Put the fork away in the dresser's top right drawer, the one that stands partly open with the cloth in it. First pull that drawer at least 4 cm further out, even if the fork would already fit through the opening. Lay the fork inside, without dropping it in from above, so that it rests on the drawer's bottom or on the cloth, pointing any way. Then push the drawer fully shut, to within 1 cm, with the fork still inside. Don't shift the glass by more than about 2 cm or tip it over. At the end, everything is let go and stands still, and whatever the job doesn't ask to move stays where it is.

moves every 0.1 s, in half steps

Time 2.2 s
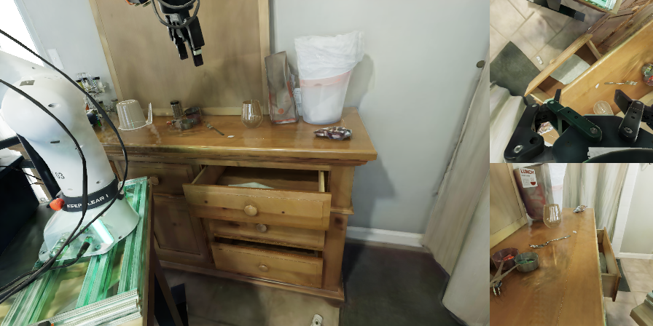C527 R464515420503598521445484582087e356456351

R510526499499508502500
R519552500498516503500
R536596498497528505500
R550628497496538507500
R559650495495546509500
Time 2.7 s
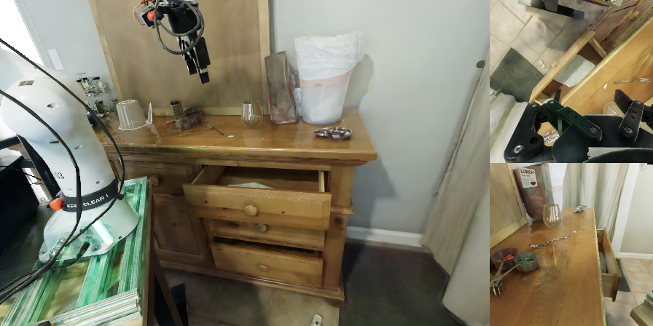C527 R468528419503598519456484588087e360453354

R563660495495550509500
R565664496495552509500
R565664496495552509500
R564664498495552509500
R564664498495552509500
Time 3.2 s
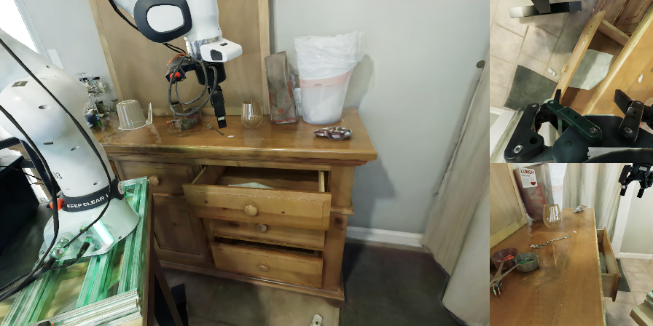C527 R478555418504599516482485597087e374444365

R562668502495548509500
R559670502495546509500
R553674505495542509500
R549678508498540508500
R544678512499534506500
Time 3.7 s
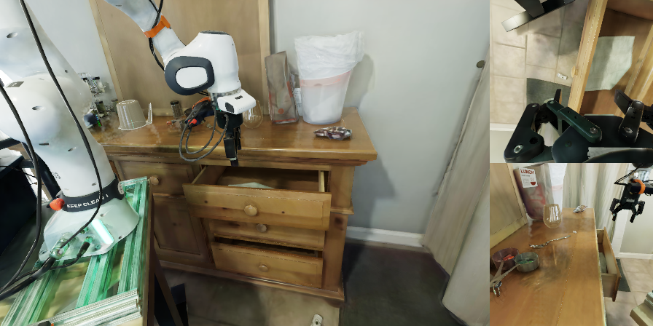C527 R486589416505599511512489599087e410441380

R540680514500530507500
R535672516501524505500
R529664517501520505500
R524642514501516503500
R518622508502514501500
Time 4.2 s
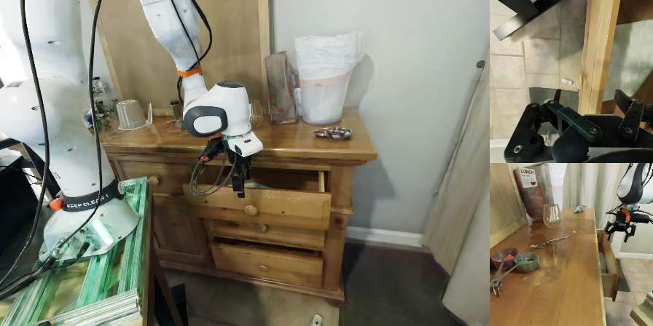C527 R489617417503600509523491597087e442454389

R514592499503510499500
R511568490503508499500
R511538493503506499500
R514518496
R512504500
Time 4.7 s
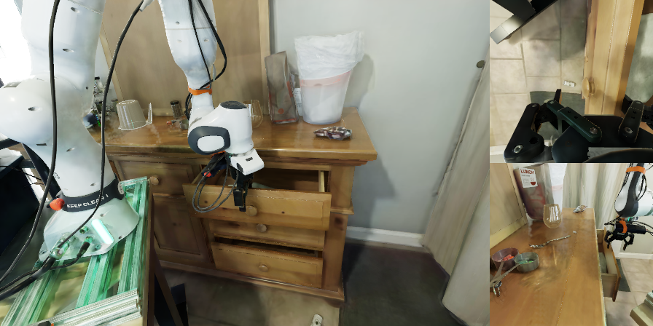C527 R489628416502600509527491596087e454463391

R512500500
R509498501
R509498501
R506498501
R504500500
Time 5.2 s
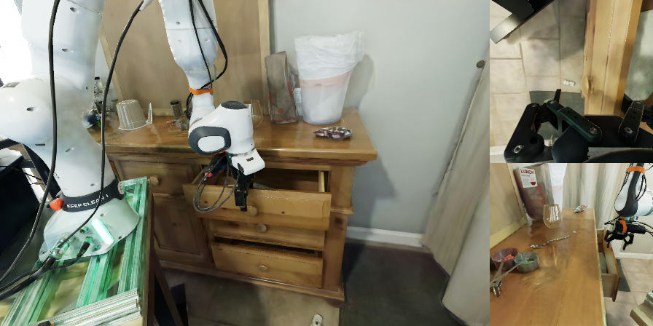C527 R490628416503599510527490596087e454463391

hold
hold
hold
hold
R496500491
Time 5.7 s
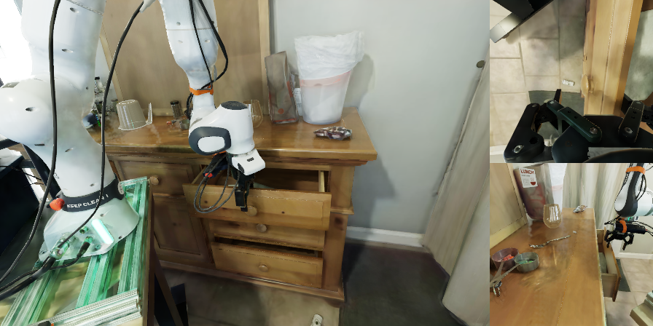C527 R490628416503599510527490596087e454463390

R495500481
R488500461
R482498443
R475498420
R471498404
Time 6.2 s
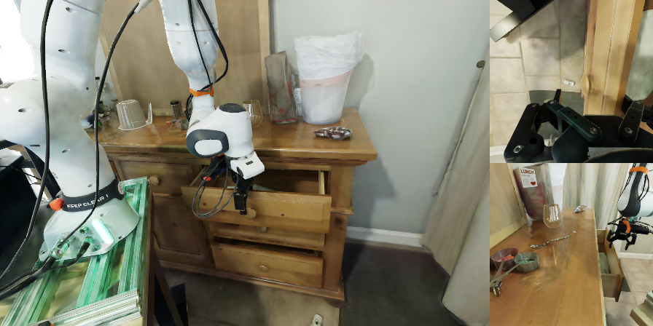C527 R489628411504599511526488596087e455463386

R470498401
R471496404
R472494418
R474492434
R480490456
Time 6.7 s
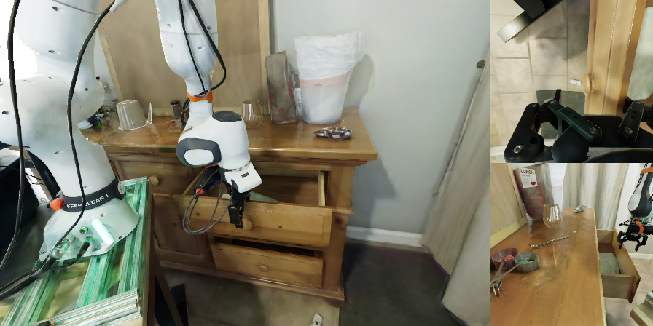C527 R486629398504599510527489596087e457463378

R484490472
R487488483
R487488487
R487488487
R487488487
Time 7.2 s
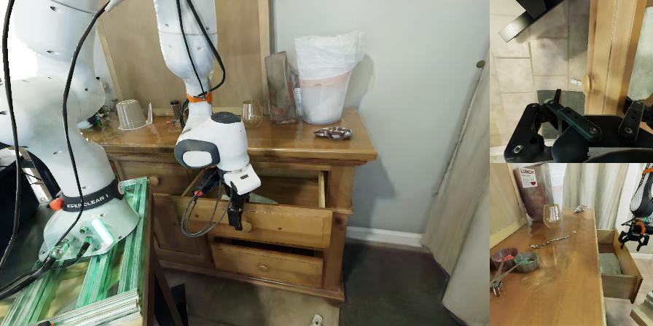C527 R486629396504599511527489596087e457463376

R488488488
R488490488
R492492490
R494494494
R498498496
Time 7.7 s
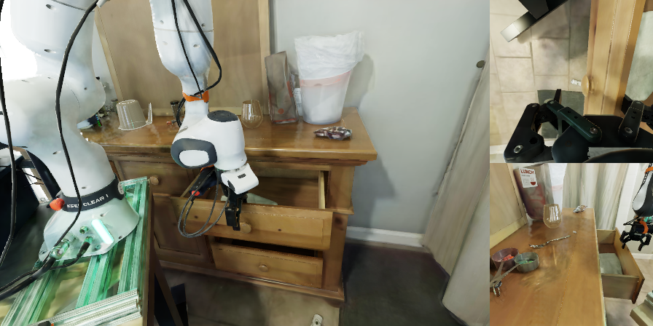C527 R484628395504599510526489596087e455462376

hold
hold
hold
hold
R498470511499504502500
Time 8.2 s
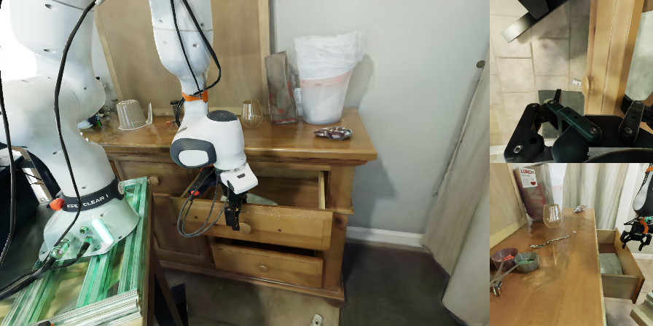C527 R484628395503599510527489596087e453460376

R494438522496508502500
R486396547494512503490
R479360571492516502490
R472342599493520500487
R464338616493522500494
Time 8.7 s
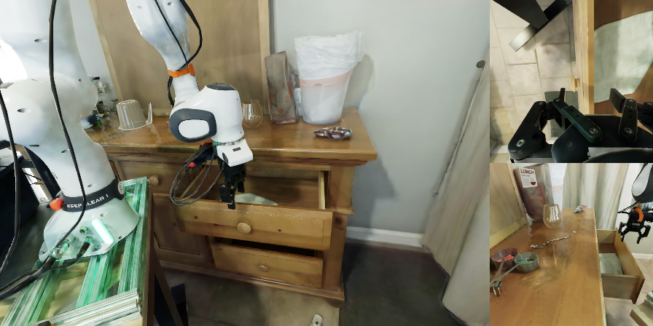C527 R482611404501600505536495593073e434448382

R457348628496524500490
R456362630496526500494
R457384635496526500490
R458400647496526500494
R460418662497526501491
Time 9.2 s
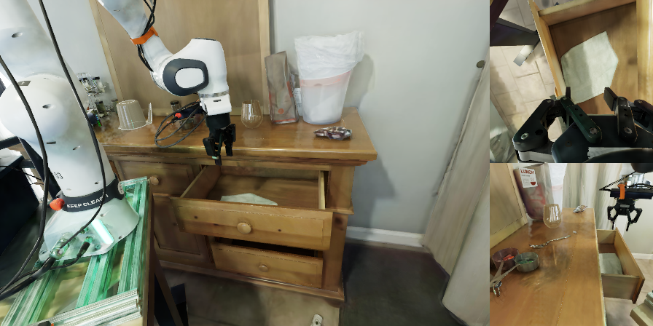C527 R474589424501600502550498586059e407440380

R463430673497528501495
R462444682498528503492
R461456688498526503500
R460468694500526504493
R458482701500526507500
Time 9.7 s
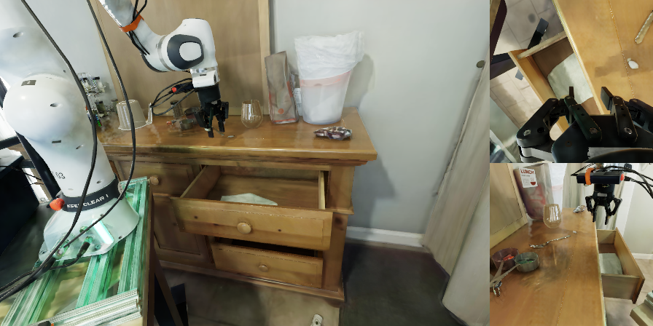C527 R467576455504600499567498574047e403441384

R457494707502526508492
R455502710501526510500
R455514706503526511494
R455520699503524511500
R459538676503522511500
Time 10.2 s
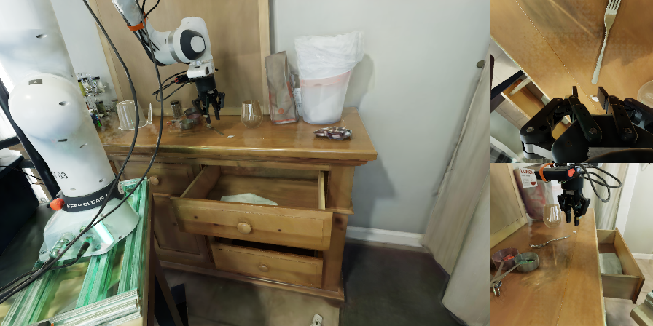C527 R461573484505600499579497561038e415444395

R462550654503520511500
R468560618503516511500
R474564587501512510500
R481550563501506510500
R484532551502502508500
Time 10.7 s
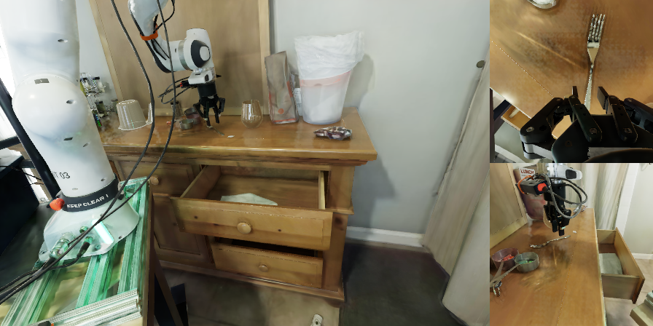C527 R458581497503600498585499553038e425450404

R484518546503500506500
R482510543504500505500
R480508542504498505500
R479508539504498505500
R481510533
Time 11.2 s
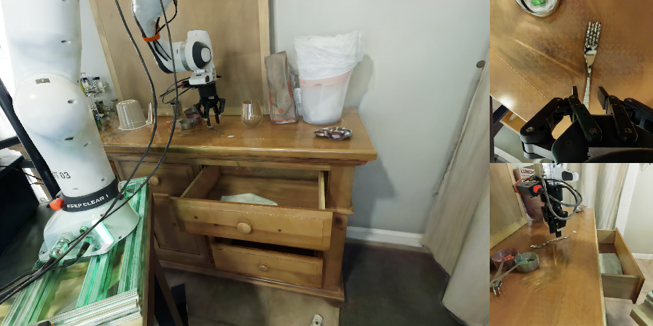C527 R458582499502600498585499553038e426452406

R487510522
R495506513
R499502506
hold
hold
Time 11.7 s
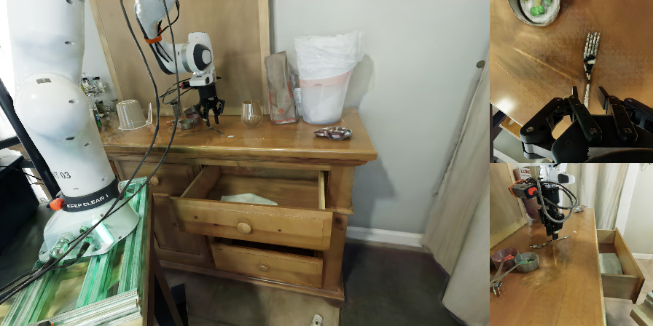C527 R456583502500600499585500553038e428453408

R499496497
R499498497
R499498497
R499498497
R500498496
R500498496
R500498496
R500498496
R500498496
R499498495
R499498495
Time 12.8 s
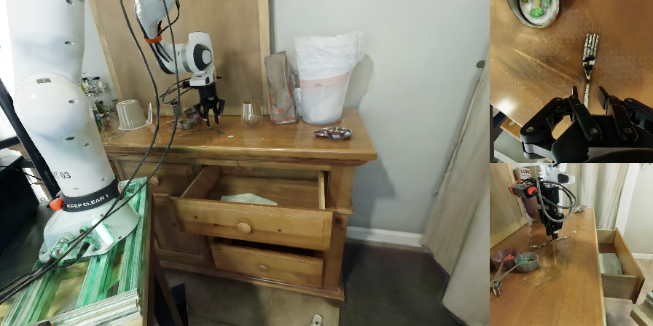C527 R456583503500600500585500553038e428453408

R499498495
hold
hold
hold
hold
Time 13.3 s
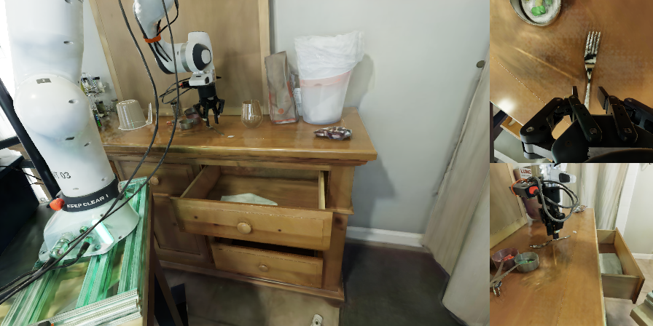C527 R456583502500600499585500553038e427453407

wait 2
R500506504
R501512505
R502516508500502500500
R504520509
R505526512500504500500
R506528513
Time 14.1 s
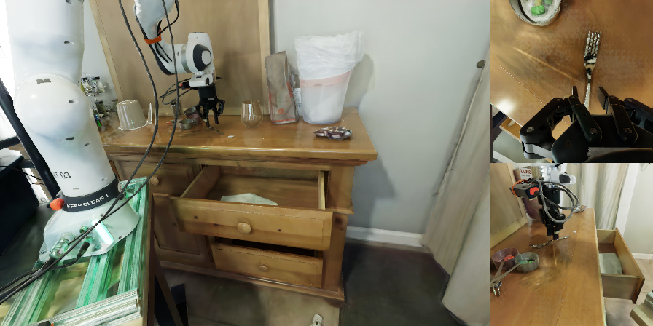C527 R456584502500600500585500553038e428453408

R505530512
R505532512
R502530513
R502530513
R503532511
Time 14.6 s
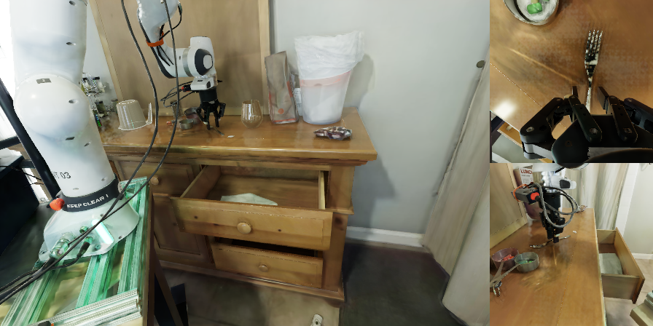C527 R456587502499600501585501552038e429454409

R505530512
R505530512
R505532512
R505530512498504496500
R505532512498504496500
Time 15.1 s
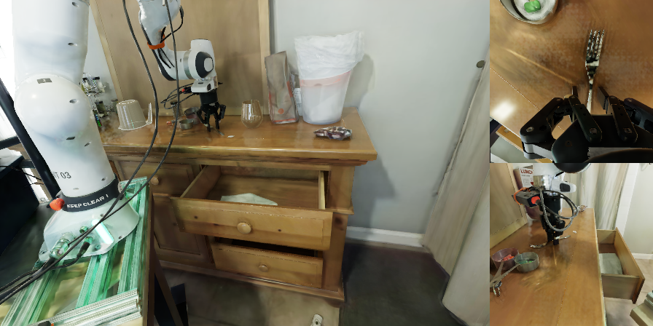C527 R456589502499600501585501552038e430455410

R500500500500500500500
hold
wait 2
R497500501500500500490
R497500501500500500490
R497500501500500500465
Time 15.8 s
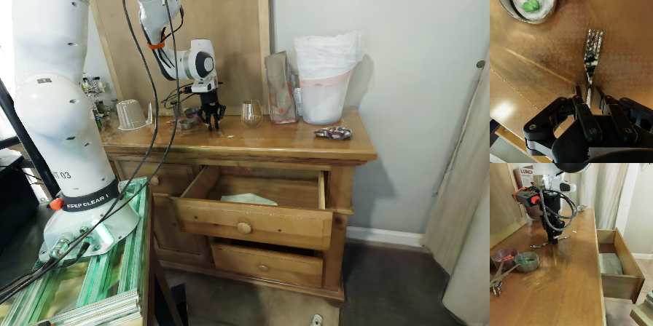C527 R456589502499600501585500552028e430455410

R497502501500500500472
R497500501500500500475
R498502499500500500485
R498502499500500500494
R500502500500500500495
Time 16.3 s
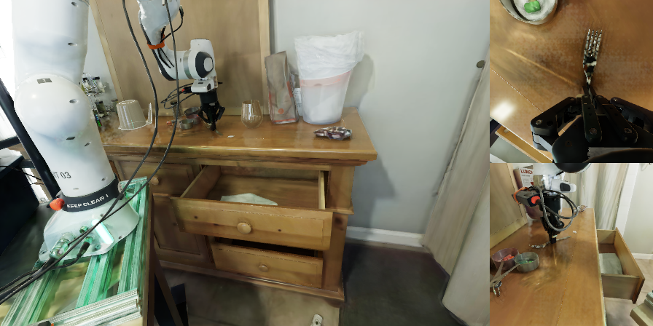C527 R456589503499600501585500553005e430455410

R500502500500500500495
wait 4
R500488500
R500474500
R500450500
R501428498
R500424496
R501428494
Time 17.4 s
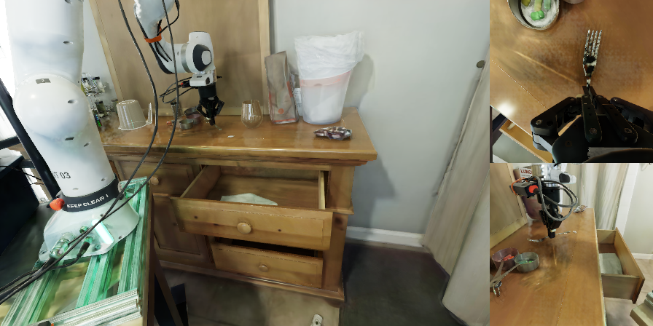C527 R456582503499600502585500552005e428452407

R501450494
R501470494
R500484496
R500490496
R499492497
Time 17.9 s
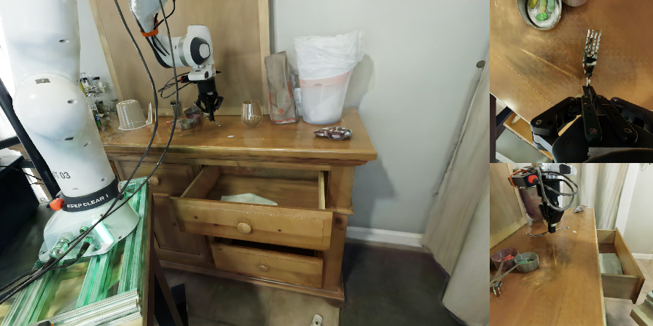C527 R456578502499600501585500553005e425451405

R500490500
R501492503
R501494505
R501498505
R500500504
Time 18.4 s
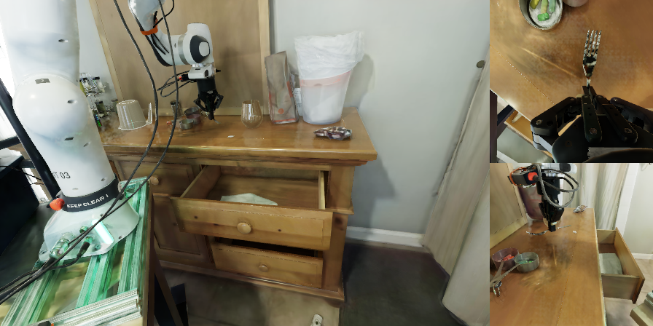C527 R456576502499600501585500553005e425450405

hold
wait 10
R508492482500496500495
R517482459500490500495
R537480413498478499495
R557480369499470497495
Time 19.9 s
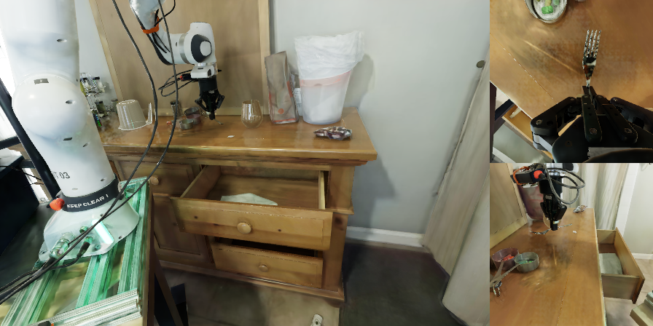C527 R458576498497600501581502558005e424449402

R568486329499464495495
R572490308500460493495
R570498302501456491495
R567502303502456492495
R565514306503454490495
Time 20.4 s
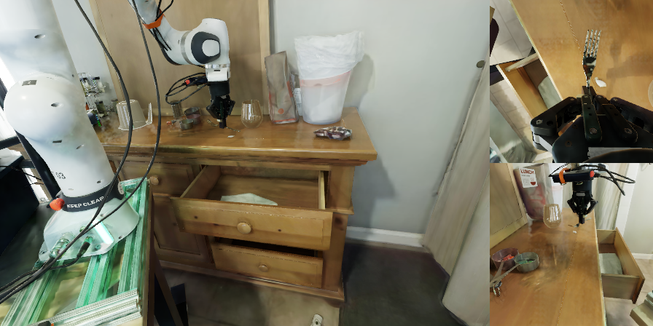C527 R473577467496600499563503578005e417444391

R565522311503454490495
R562540316503454490495
R560554324502456492495
R551578347502458492495
R543598368501462494495
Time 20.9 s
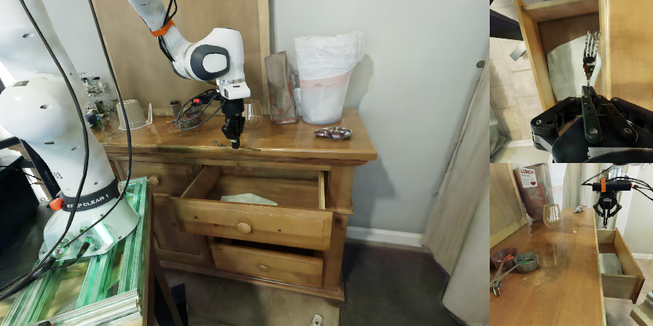C527 R484584439498600500541501591005e416442385

R529626408500470493495
R519648439499476495495
R508666470499484497495
R504674486501490498495
R505676496
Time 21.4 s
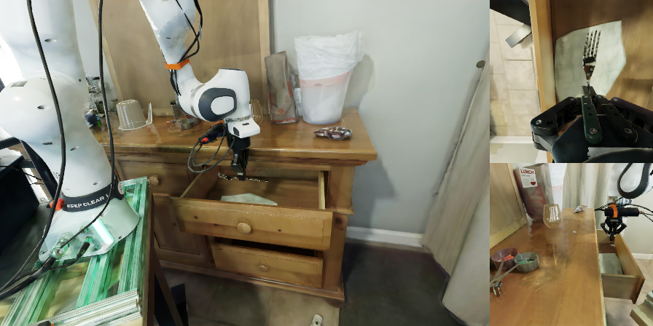C527 R487612426499600499527501596005e438452391

R507676504
R509660508
R509646508
R510626506
R511610504
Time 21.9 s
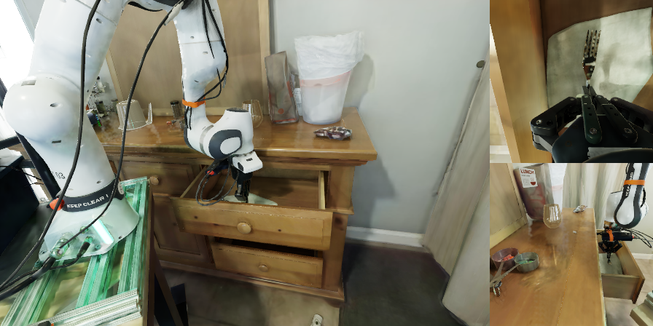C527 R486637426498600499527501596005e456470403

R512586503
R511568502
R511540502
R508520502
R508504502
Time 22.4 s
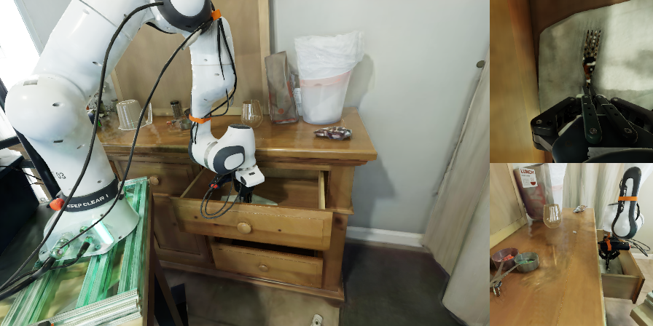C527 R487650426498600499526501596005e462482408

R506498501
R504498500
R504498500
hold
hold
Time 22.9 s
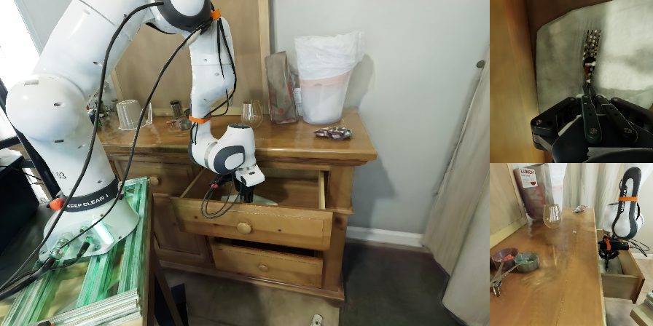C527 R488650427500600499527501596005e462482409

hold
R495500497
R495500497
R495500497
R495500497
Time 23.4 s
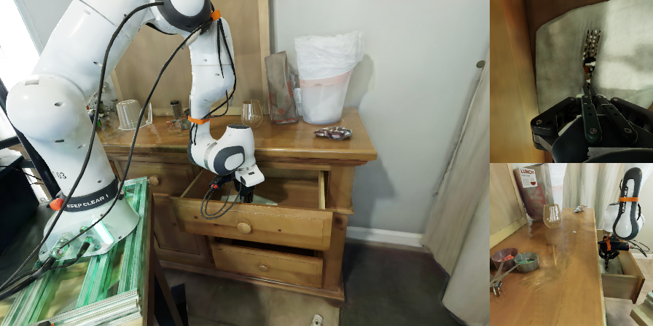C527 R488650427501600500528500596005e462482409

R495500497
R497500498499500502525
R497500498499500502525
R497500498499500502523
R500498500500500500514
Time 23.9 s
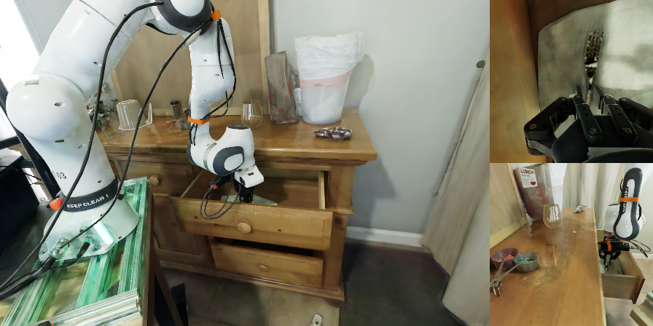C527 R488650426500600499528500596028e462482409

hold
R501498505
R502498504
R502498504
R502498504
R502498504
R502498504
R502498504
R503468502
R502440501
R500388500
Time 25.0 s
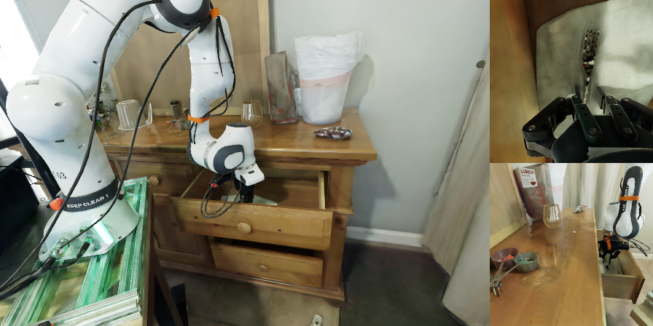C527 R489647427502600500527499596031e460479407

R492344493
R487312483
R482296471
R476314442498498503508
R470338417498498503508
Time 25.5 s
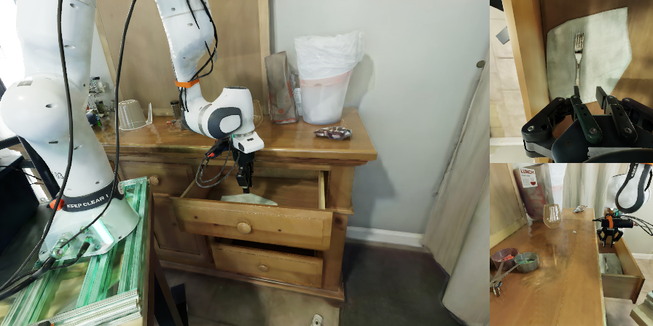C527 R491618426502600500528499596036e445457395

R463382378498498503518
R457416352498498503513
R455452327498498503525
R455474316500498504516
R459500325501498503527
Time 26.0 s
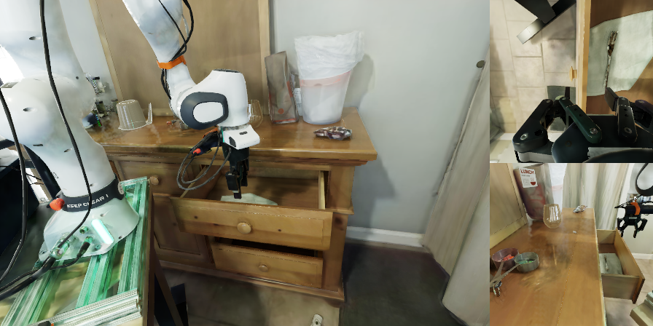C527 R486607403501600499529501596061e431446382

R466518338504496500518
R472552374508496498516
R475580404511496497507
R480620447514498496508
R484650479515498497500
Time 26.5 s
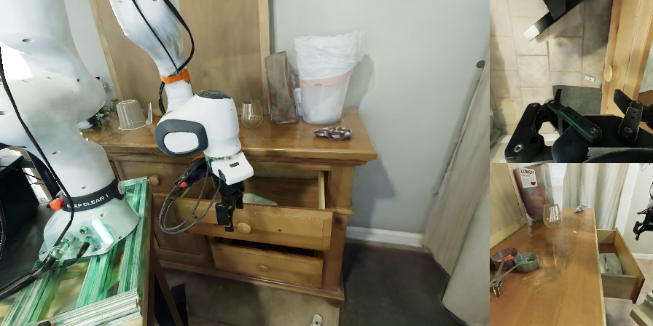C527 R481616378503600503528496596086e440451372

R488658505517498498500
R495654516516498500500
R503630518514498499500
R508606514513498498500
R510570511508496498500
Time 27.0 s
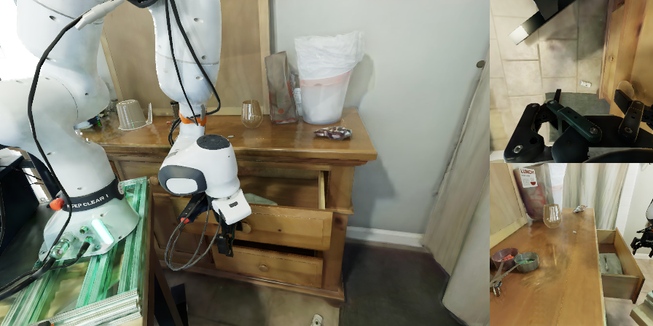C527 R479638380503599511529488595087e463471364

R510540503505496499500
R509520501
R507508500
R505502499
hold
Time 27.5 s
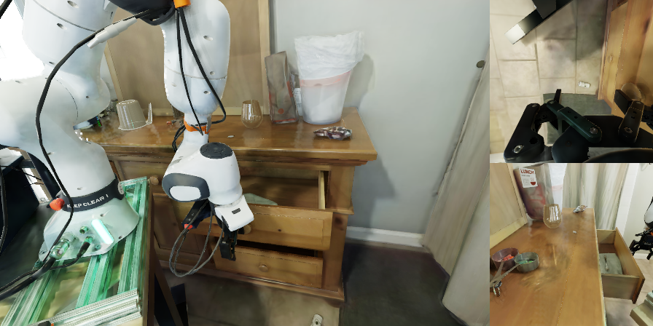C527 R480642380504599512528487595087e467475363

hold
R499504497
hold
hold
hold
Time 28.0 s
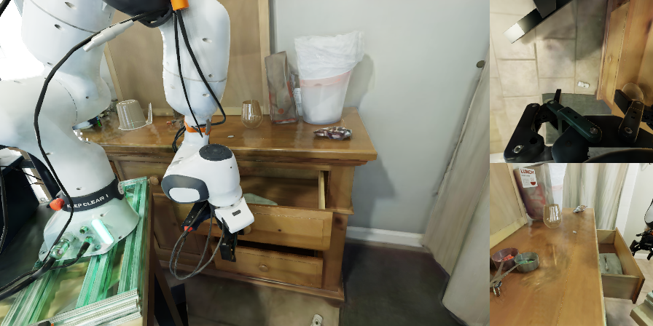C527 R480642380504599513527486595087e467476361

hold
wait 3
R503500511
R507500520503500499500
R510500534504502498500
R512502542505502499500
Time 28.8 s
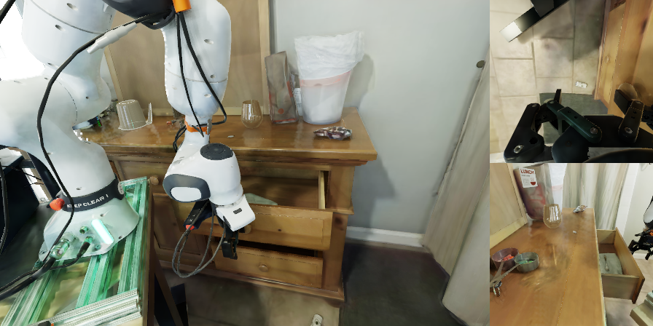C527 R481642382505599514526485596087e467477361

R517506566511504497500
R524508593516504496500
R534512624524504495500
R539512646529504494500
R543514660532504493500
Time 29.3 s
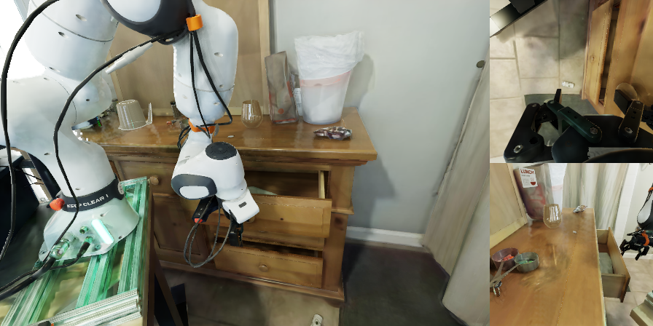C527 R485643398507597524524475594087e470482360

R543514663532506493500
R542516662532506493500
R541516659531506495500
R539516646531506495500
R535516634528504496500
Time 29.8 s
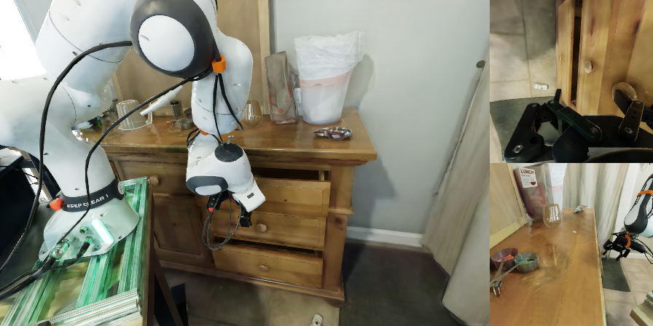C527 R493645424512591541522458588087e475493360

R530514615524504498500
R524512600522506499500
R518510580516506500500
R514510566511506502500
R513508556508504502500
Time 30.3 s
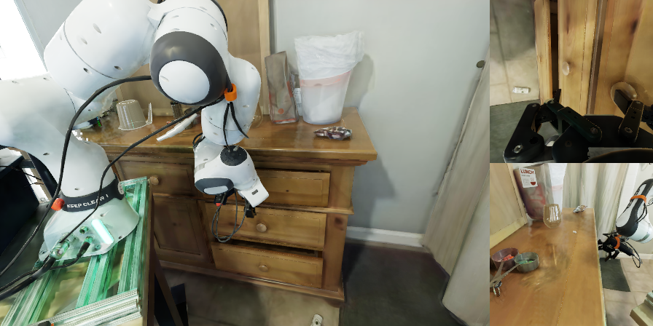C527 R497646438515586550522448583087e478502360

R511506553505504503500
R508506542
R504506533
R501504526
R501504526
R501504526
R501504526
R501504526
R501504526
R495492501
R487480478
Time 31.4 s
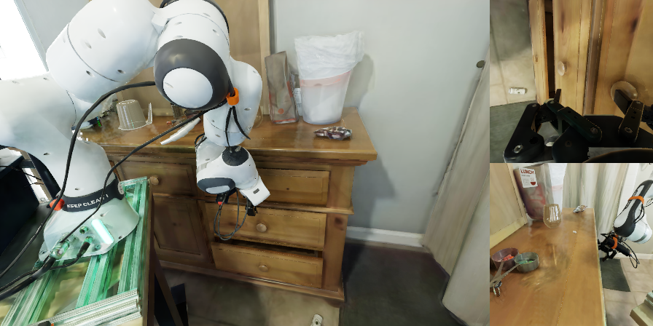C527 R498646441515585551521447582087e478504359

R480464451
R469452423
R463450418
R461450424
R464462451497498505500
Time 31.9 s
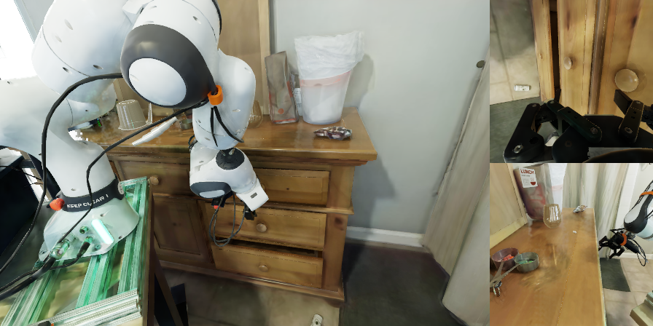C527 R497641430517584552524445580087e475500350

R469474475497496505500
R473484491495494504500
R476490497495494504500
R479492497495496504500
R480494495495496504500
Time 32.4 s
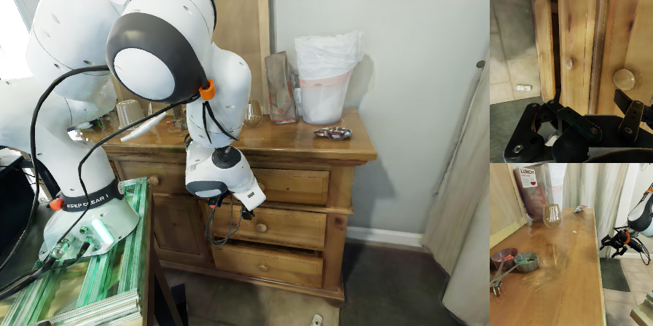C527 R495639428517584552524445580087e473497347

R482496494495496504500
R489498496495496504500
R493500496
R499502495
R500504496
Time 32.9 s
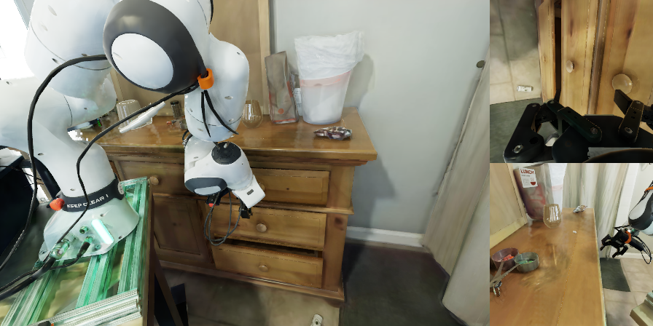C527 R493637428515585551521447582087e473494348

R500506496
R499506497
R501504498
hold
hold
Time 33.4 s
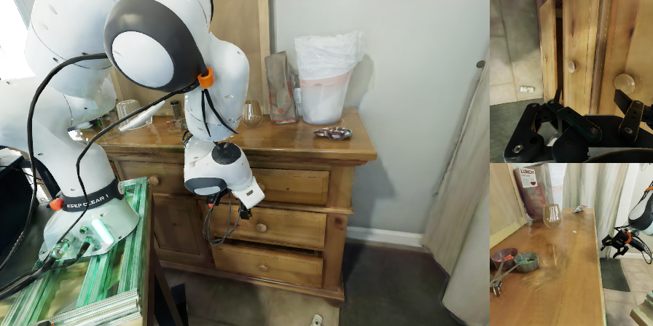C527 R493638427514585550523448582087e473494349

hold
hold
hold
hold
hold
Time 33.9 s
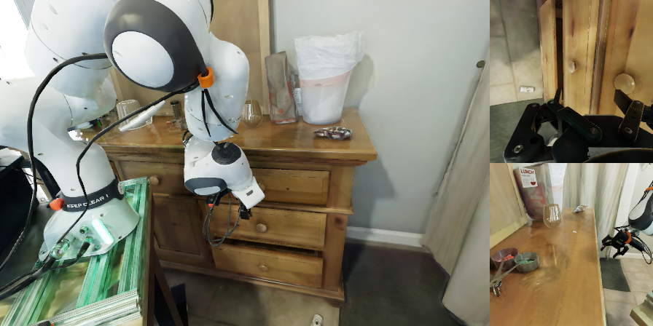C527 R493638427514585550523448582087e473494349

hold
hold
hold
hold
hold
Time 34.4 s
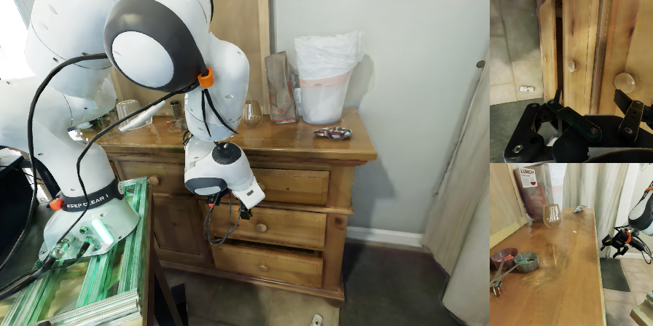C527 R493638427514585550523448582087e473494349

hold
hold
hold
hold
hold
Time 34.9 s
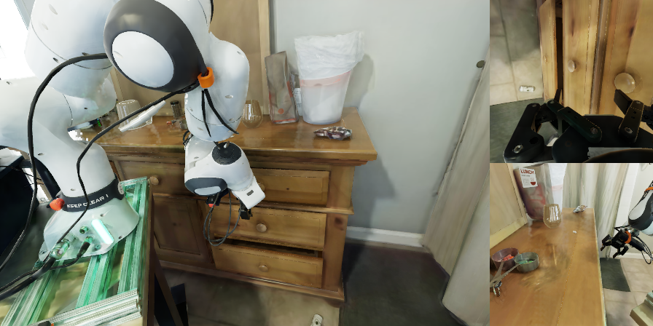C527 R493638427514585550523448582087e473494349

done
